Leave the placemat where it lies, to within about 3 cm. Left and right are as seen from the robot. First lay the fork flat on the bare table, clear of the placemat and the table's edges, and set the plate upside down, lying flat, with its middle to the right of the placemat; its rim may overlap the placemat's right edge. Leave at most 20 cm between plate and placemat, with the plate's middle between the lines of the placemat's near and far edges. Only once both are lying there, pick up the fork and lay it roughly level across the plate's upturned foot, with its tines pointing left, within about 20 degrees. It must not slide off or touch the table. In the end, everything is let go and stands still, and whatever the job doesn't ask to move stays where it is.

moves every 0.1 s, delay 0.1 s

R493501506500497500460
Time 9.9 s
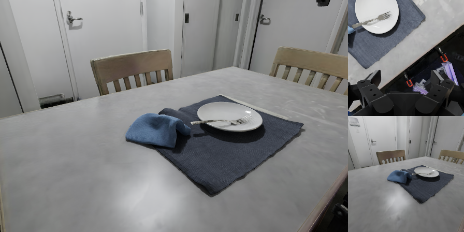C527 R573499353502600497600498499085

R486503512500495500460
R474511522500486501460
R468519527501480502462
R465528529501470503478
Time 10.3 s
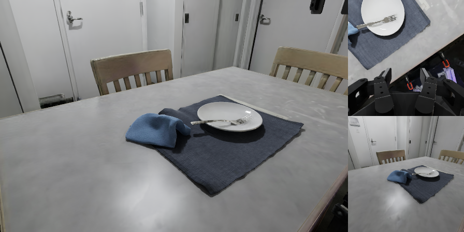C527 R568501359502600497600499509045

R467532527501466503488
R471535523501462502500
R474536521501462502500
R477537518501461503500
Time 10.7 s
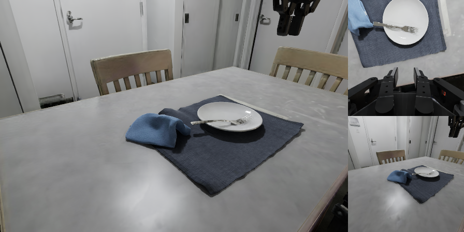C527 R556511369499600500587501549028

R478538517501460503500
R479540515501460503500
R479541514501460502500
R480542514501460503500
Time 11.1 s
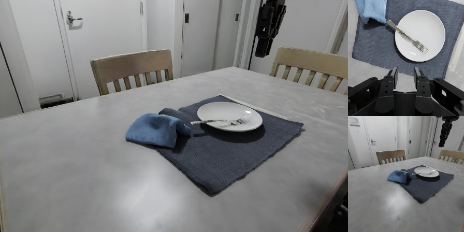C527 R548524376495600501553502585028

R481543513501460503500
R482546513500462503500
R482549512500464502500
R483551511500468502500
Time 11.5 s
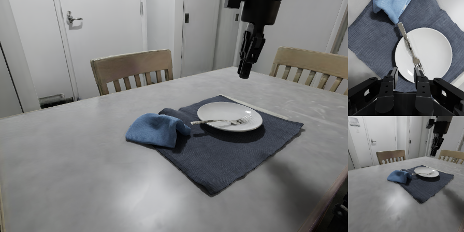C527 R541538381491600499507501600028

R484552511501472502500
R489542507500482501500
R493533503500489500500
R497517499499496500500
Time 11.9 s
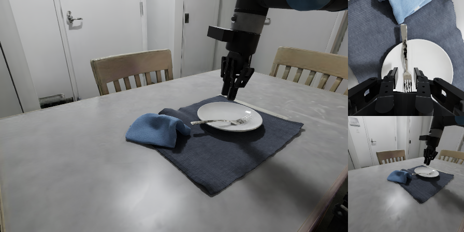C527 R535554386489599498477499597028

R499509498
R500503497
R501503497
R501503497
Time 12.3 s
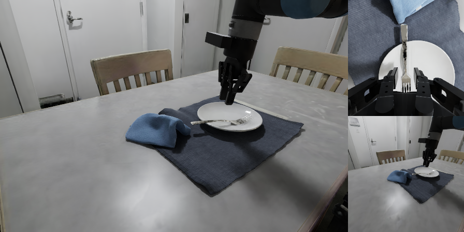C527 R535557386489599498474500597028

R501502497
R501501498
R500501499
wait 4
R498509500500499500500
R496519500500498500500
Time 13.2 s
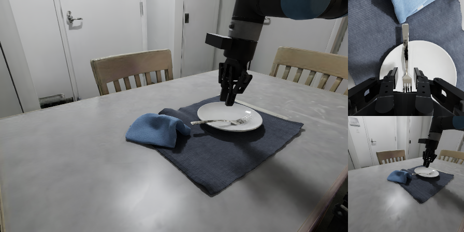C527 R535558385489599497474500597028

R496531499500497500500
R497537499500496501500
R498531499
R499523499
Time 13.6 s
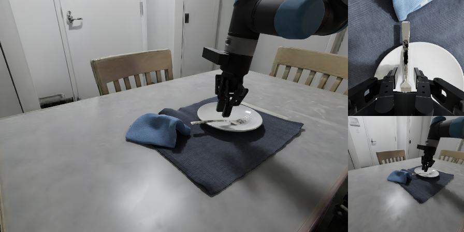C527 R534568385489599497470500596028

R500512500
R500509499
R500504500
R500502500
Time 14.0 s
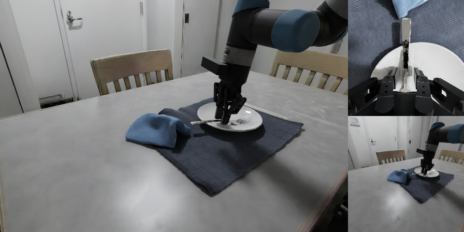C527 R533572385489599497470500595028

hold
hold
R500500500500500500472
R500499500500500500472
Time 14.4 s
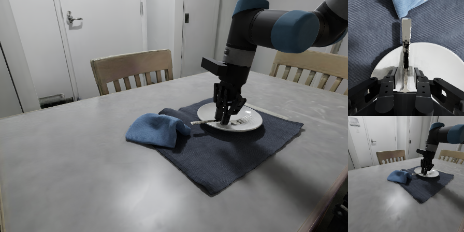C527 R533573385489599496470500595028

R500498500500500500475
R500497500500500500490
R500497500500500500492
R500497501500500500492
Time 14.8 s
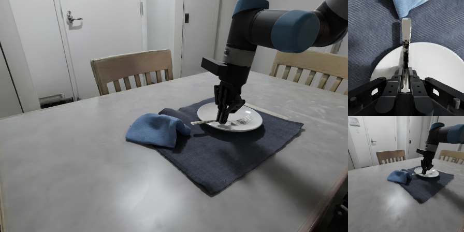C527 R533573385489599496470500595008

R500497501500500500492
R499497502
R499497502
R499498502
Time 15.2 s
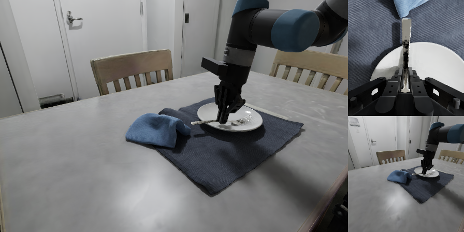C527 R533572385489599496470501595008

hold
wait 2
R501489500
R502478500
R514468501500504500492
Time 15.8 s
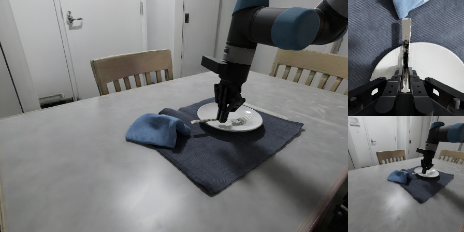C527 R534570385489599496470501595008

R524466503500508500492
R541470504499519499492
R548476504499528498492
R553485503498537498492
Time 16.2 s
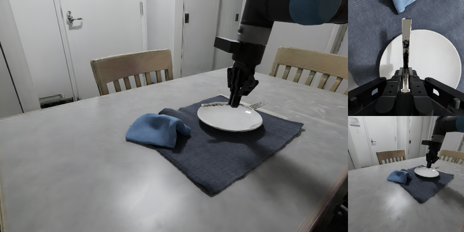C527 R543559386489599497483501599008

R551490502498539498492
R549495502498541498492
R547497502498542497492
R546500502498543497492
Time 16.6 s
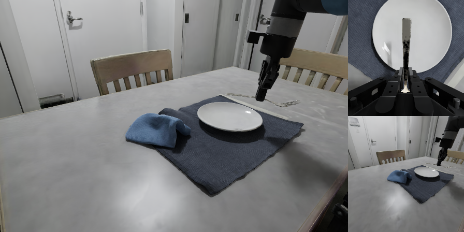C527 R561555388491600500532503595008

R545502502498543497492
R545504502498543498492
R544505502498543498492
R545507502498543498492
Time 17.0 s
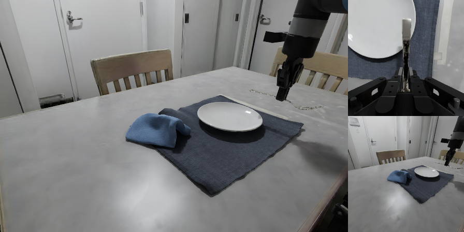C527 R577555389494600502576503565008

R546509502498542497492
R548513502498541498492
R549516502498540498492
R550523502498535498492
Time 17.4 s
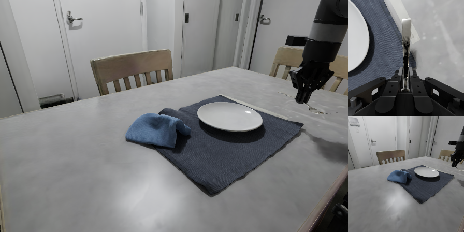C527 R593558390498600502598502518008

R550529501498531498492
R541535500498519499492
R531537499499511500492
R517531499
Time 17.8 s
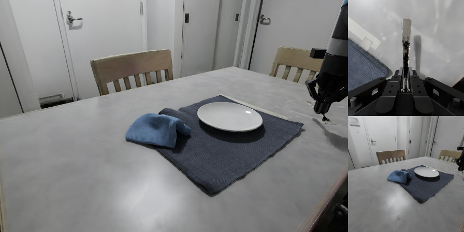C527 R609566392500600501599500485008

R509525498
R502515498
R501511497
R500506497
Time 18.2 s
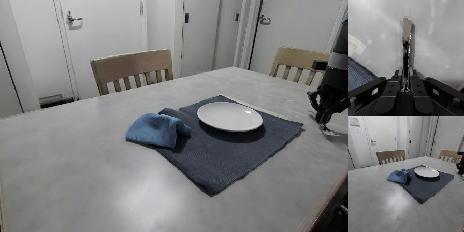C527 R613575392500600501598500483008

R500505497
R500504498499500500520
R500504498499500500520
R500503498499500500520
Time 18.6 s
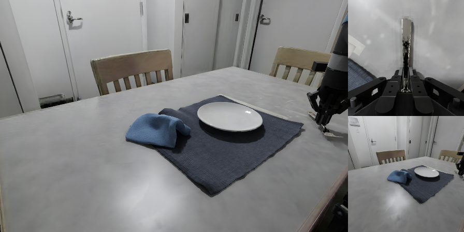C527 R613576392500600501598500483014

R500502498499500500508
hold
hold
hold
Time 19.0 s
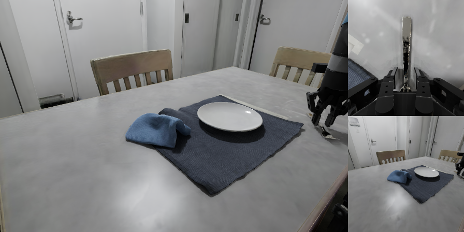C527 R613577391500600500598500483028

hold
R500490500
R499479501
R490468509499496504500
R481466516498493508500
R468471526496485517500
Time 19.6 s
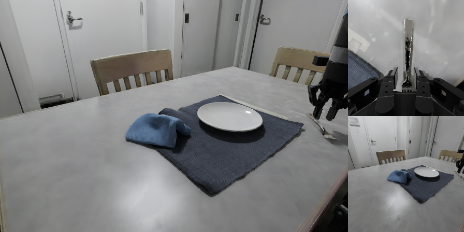C527 R611570392497600498599502485028

R461477530494481523500
R457486532493476529490
R459490530492476530490
R460495527492474531491
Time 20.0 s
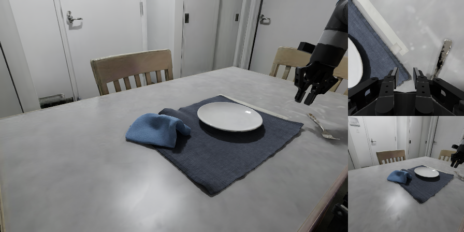C527 R598562402471595486595530507022

R460497527491474532500
R459500525491474531500
R458502525491475531500
R455506522493478527500
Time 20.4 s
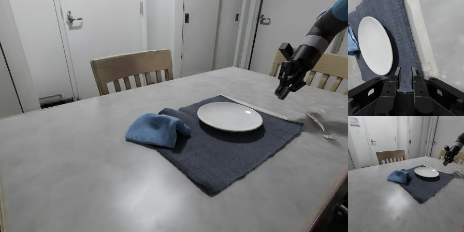C527 R583562411445575462570566529018

R454509521493480525500
R462511513496487516500
R471511508497491510500
R485507501499497504500
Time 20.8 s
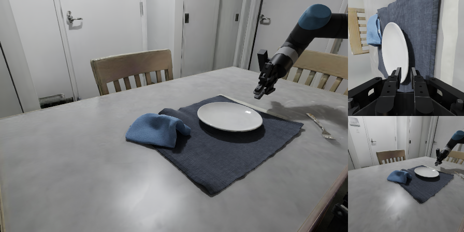C527 R569565417438555444542584535018

R493503502
hold
hold
hold
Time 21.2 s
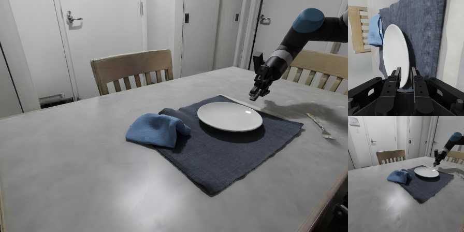C527 R566566418438553442539585535018

hold
R494507495
R489514489
R481520482
R478520479
R480516481
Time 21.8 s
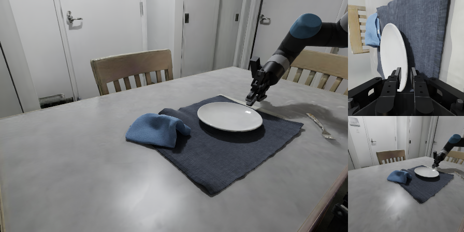C527 R563570415437553443539585536018

R485511485
R491506491
R494505493
R497503496
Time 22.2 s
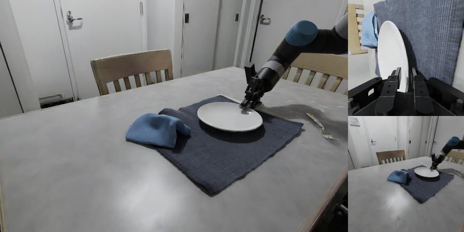C527 R557574409437553443539585536018

R498502498
R499500499500500500482
R499500499500500500482
R499499499500500500485
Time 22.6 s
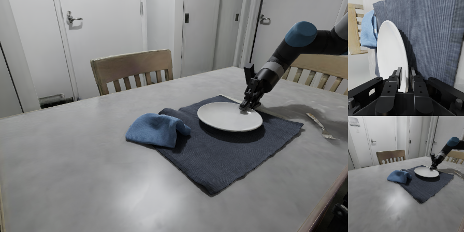C527 R556575409437553442539585536011

R499498499500500500493
R500498499500500500493
R500498500500500500493
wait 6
R501489501502500498493
R503479503503500497493
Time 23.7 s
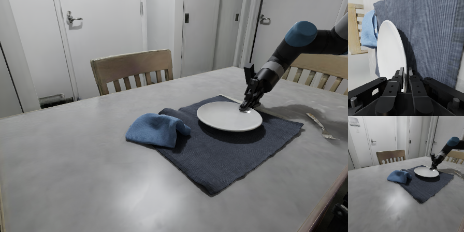C527 R556574409437553442539585536007

R510465509509500490493
R516460514514500484493
R522457519520501478493
R523460521521500477493
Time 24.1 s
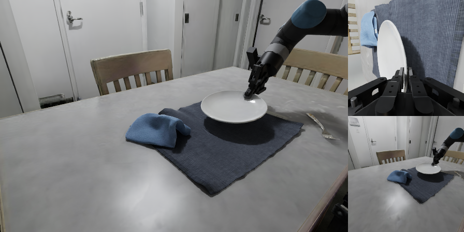C527 R560562412446568450550574546007

R524461521522500476493
R524461521522500476493
R524461521522500476493
R524461522522500476493
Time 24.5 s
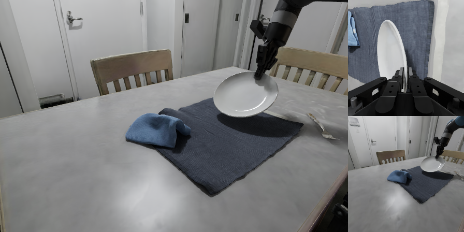C527 R568550419466589469566546560007

R525464522522500475493
R526465523523500475493
R527470524524500474493
R528473525525500473493
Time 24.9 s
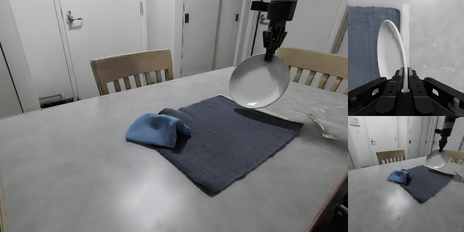C527 R578535428500600500574500568007

R529481526526500472493
R529487526526500471493
R529499526526500471493
R529508526526501471493
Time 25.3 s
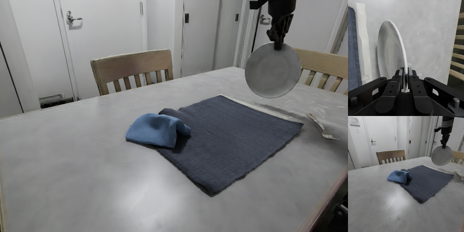C527 R588527438534589532565454560007

R528521524524500473493
R526527522523500474493
R519526516516500480493
R514521511512501485493
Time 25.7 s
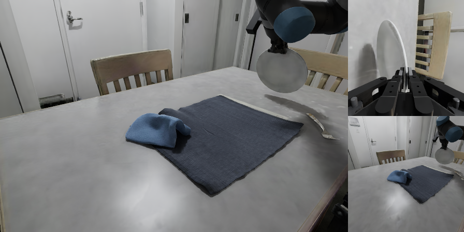C527 R598533447559560555544420540007

R507512505505500493493
R503508502502500497494
R500503500
R500502500
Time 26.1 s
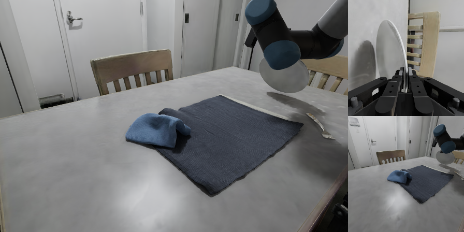C527 R601537449564550559537413534007

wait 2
R500503500
R500506500
R500507500
R500507500
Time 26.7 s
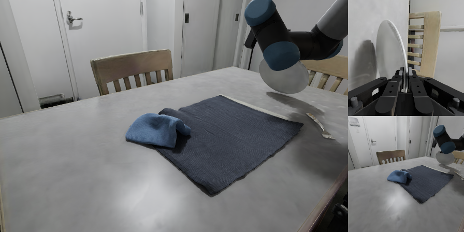C527 R601538449564550558537413534007

R500505500
R500503500
R500502499500500500514
R500502499500500500511
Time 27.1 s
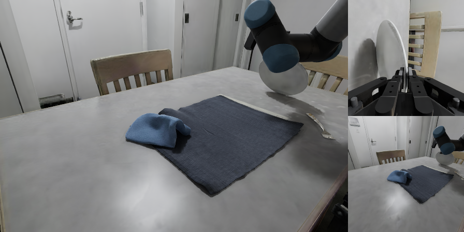C527 R601539449564550558537413534007

R494507494500500500517
R488513488499500500506
R479524480499500500515
R475532476500500500510
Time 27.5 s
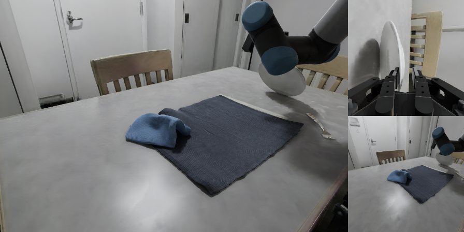C527 R598541447564550559537413533025

R475542476500500500519
R478546479500500500510
R484548484499500500515
R487547487499500499506
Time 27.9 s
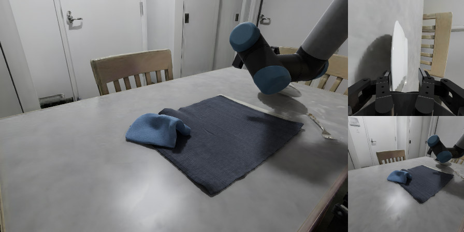C527 R590553440564550559537413533044

R492541490497500501507
R494535492496500504500
R495523494492500509500
R494517493489500512500
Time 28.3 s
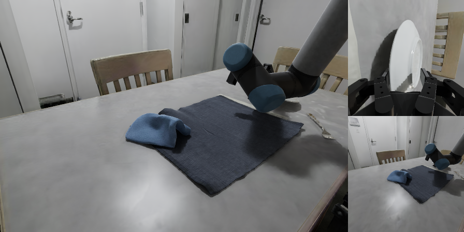C527 R586568436562554557540416536050

R493509492487500514500
R491507490487500515500
R491504490488500514500
R491502490489500512500
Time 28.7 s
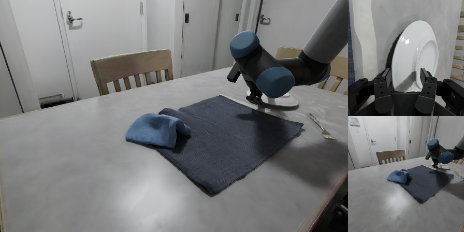C527 R583572433551571547552430548050

R496500494494501507500
R499500497497501503500
hold
hold
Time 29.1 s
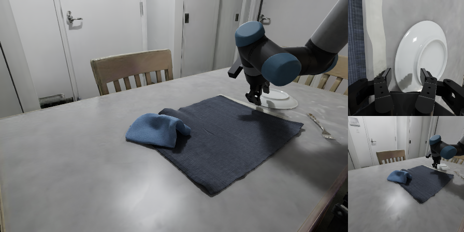C527 R581573431545579542558438553050

hold
hold
R501490497500502501500
R501481495499504503500
R510471483498511508500
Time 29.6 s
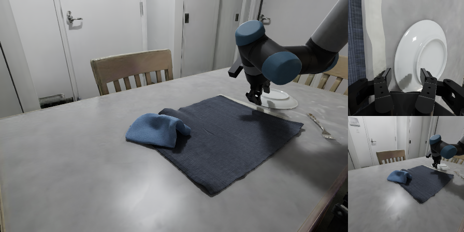C527 R581571431545579541559439553050

R518468473497517513500
R528473462496525518500
R531480461495528521500
R533490459494530522478
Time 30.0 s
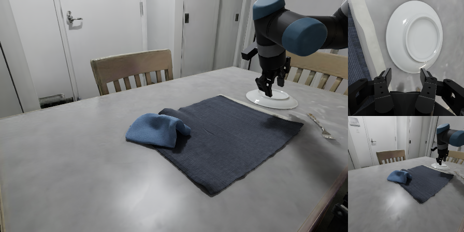C527 R588561421539588527579453539050

R533493460494530523478
R533498459493530522480
R534499459494530522500
R535503459494526519500
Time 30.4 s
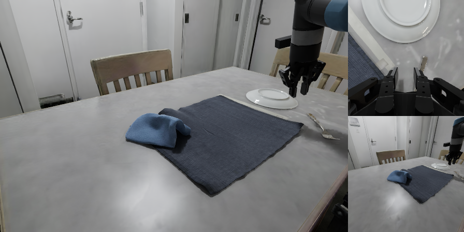C527 R600559407519598509598480508028

R535506459496523517500
R528509468497515511500
R520509476498509507500
R509506489499503503500
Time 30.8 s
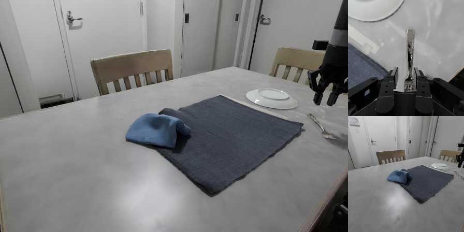C527 R612561394502600501599498483028

R504502494
hold
hold
hold
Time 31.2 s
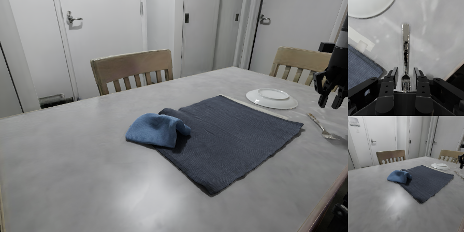C527 R614562392500600501598500481028

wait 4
R500510500
R500520500
R500533499
R500538499
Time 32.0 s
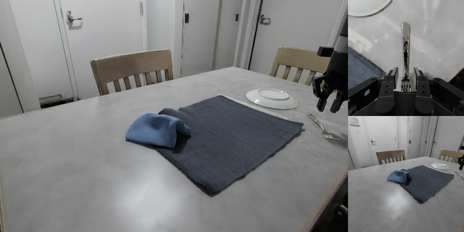C527 R613566392500600501598500481028

R500533499
R500524500
R500513500
R500509499
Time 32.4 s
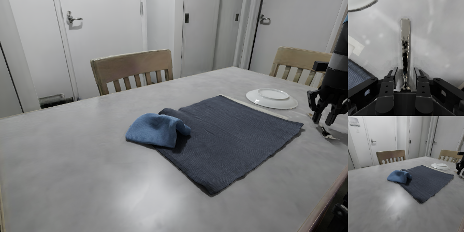C527 R614576392500600501598500481028

R500504499
R500503499
hold
hold
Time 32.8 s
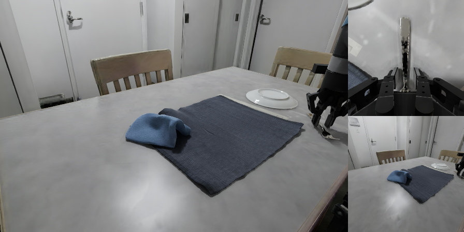C527 R614577392500600501598500481028

R500501500499499500472
R500500500499499500472
R500498500500499500475
R500497500500500500491
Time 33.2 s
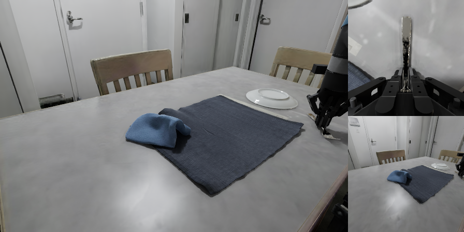C527 R614577391500600500598500482009

R500498500500500500492
R500499501500500500492
R500499501501500500492
hold
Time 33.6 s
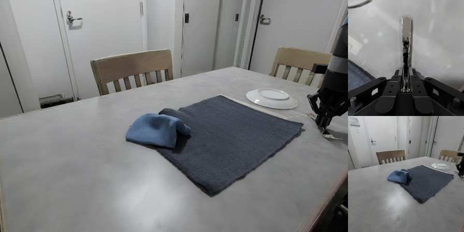C527 R614577391500600500598500482008

hold
hold
R500489502
R500478503
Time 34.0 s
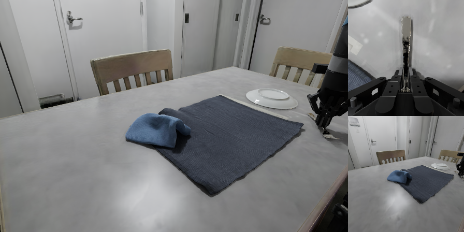C527 R613577391500600500598500482008

R496465519500504499492
R493461533500509499492
R489465552500518500492
R488473559500523500492
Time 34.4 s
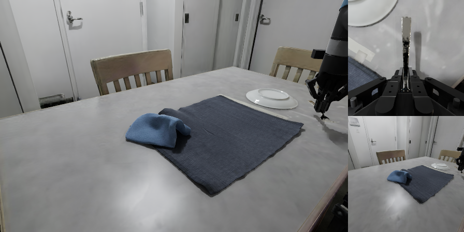C527 R612566399500600500597500475008

R486483565500528500492
R486489564500529500492
R486496564500529500492
R486500565500528500492
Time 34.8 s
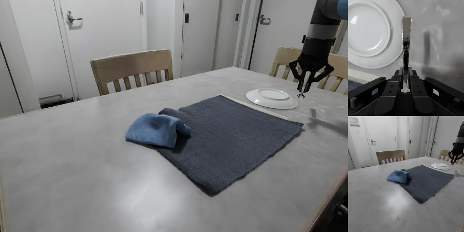C527 R608559421500600500583500444008

R486506565500522500492
R486511564500517500492
R489515549499508500492
R492517534499503500492
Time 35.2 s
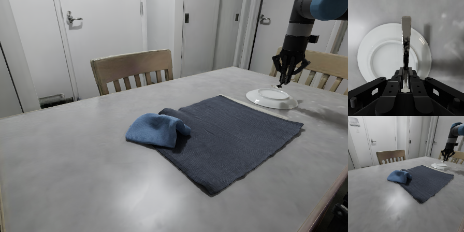C527 R603561444500600500566500424008

R496512513
R498506505
hold
hold
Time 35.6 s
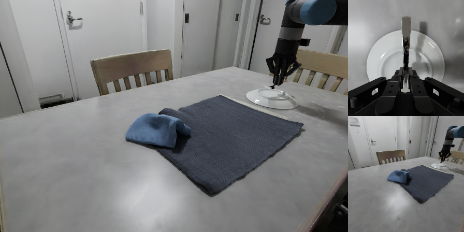C527 R602564450500600500565500424008

hold
R500508500
R500516500
R500519500
R500517500
R500512499
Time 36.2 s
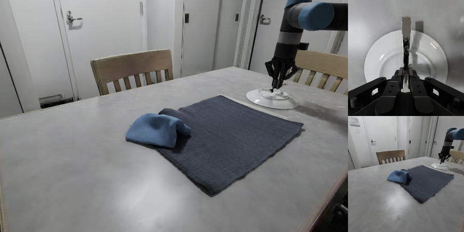C527 R602568450500600500565500424008

R500510499
R500506498
R500505499
R500504498500500500524
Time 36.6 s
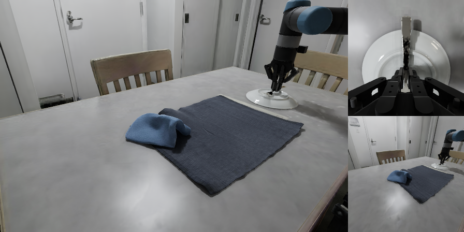C527 R602570450500600500565500424008

R500504499500500500524
R500503499500500500524
R500502500500500500511
hold
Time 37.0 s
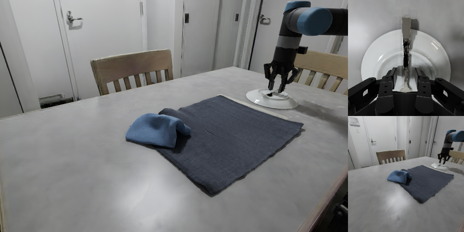C527 R602571450500600500565500424032

hold
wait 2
R500492499
R500484499
R501465496500500500528
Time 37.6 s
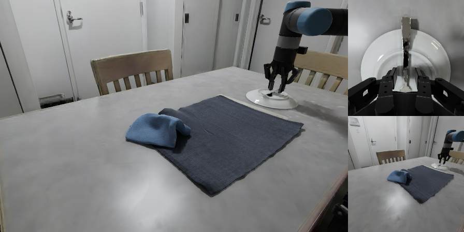C527 R602570450500600500565500424032

R501451495500500500528
R502442489500500500526
R503443486501500500512
R503457485
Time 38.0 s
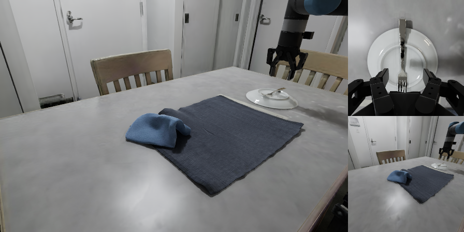C527 R602555447500600499565499424060

R503469488
R502485494
R502491498
R501497500
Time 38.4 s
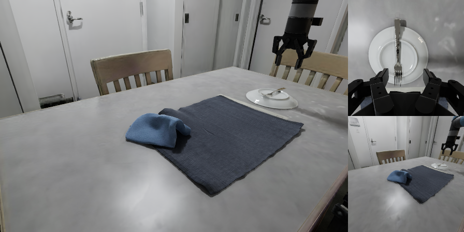C527 R603546443500600500565500424060

R500497500
R500497500
R500497500
hold
hold
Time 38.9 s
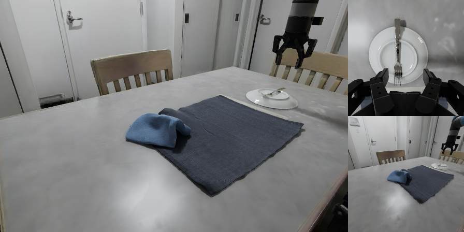C527 R603545443500600500565500424060

hold
hold
hold
hold
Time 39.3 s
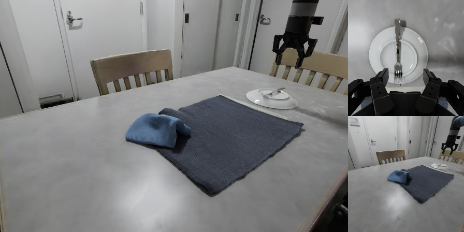C527 R603545443500600500565500424060

hold
hold
hold
hold
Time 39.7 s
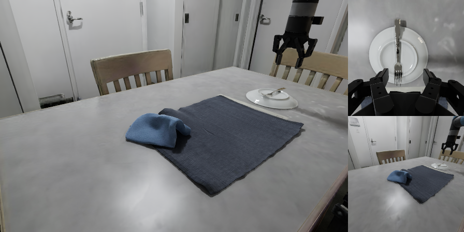C527 R603545443500600500565500424060

hold
hold
hold
hold
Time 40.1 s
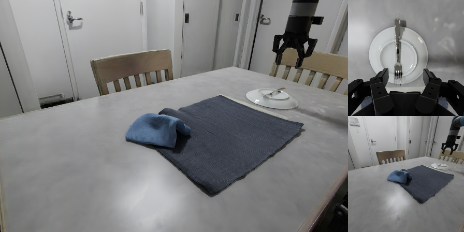C527 R603545443500600500565500424060

done
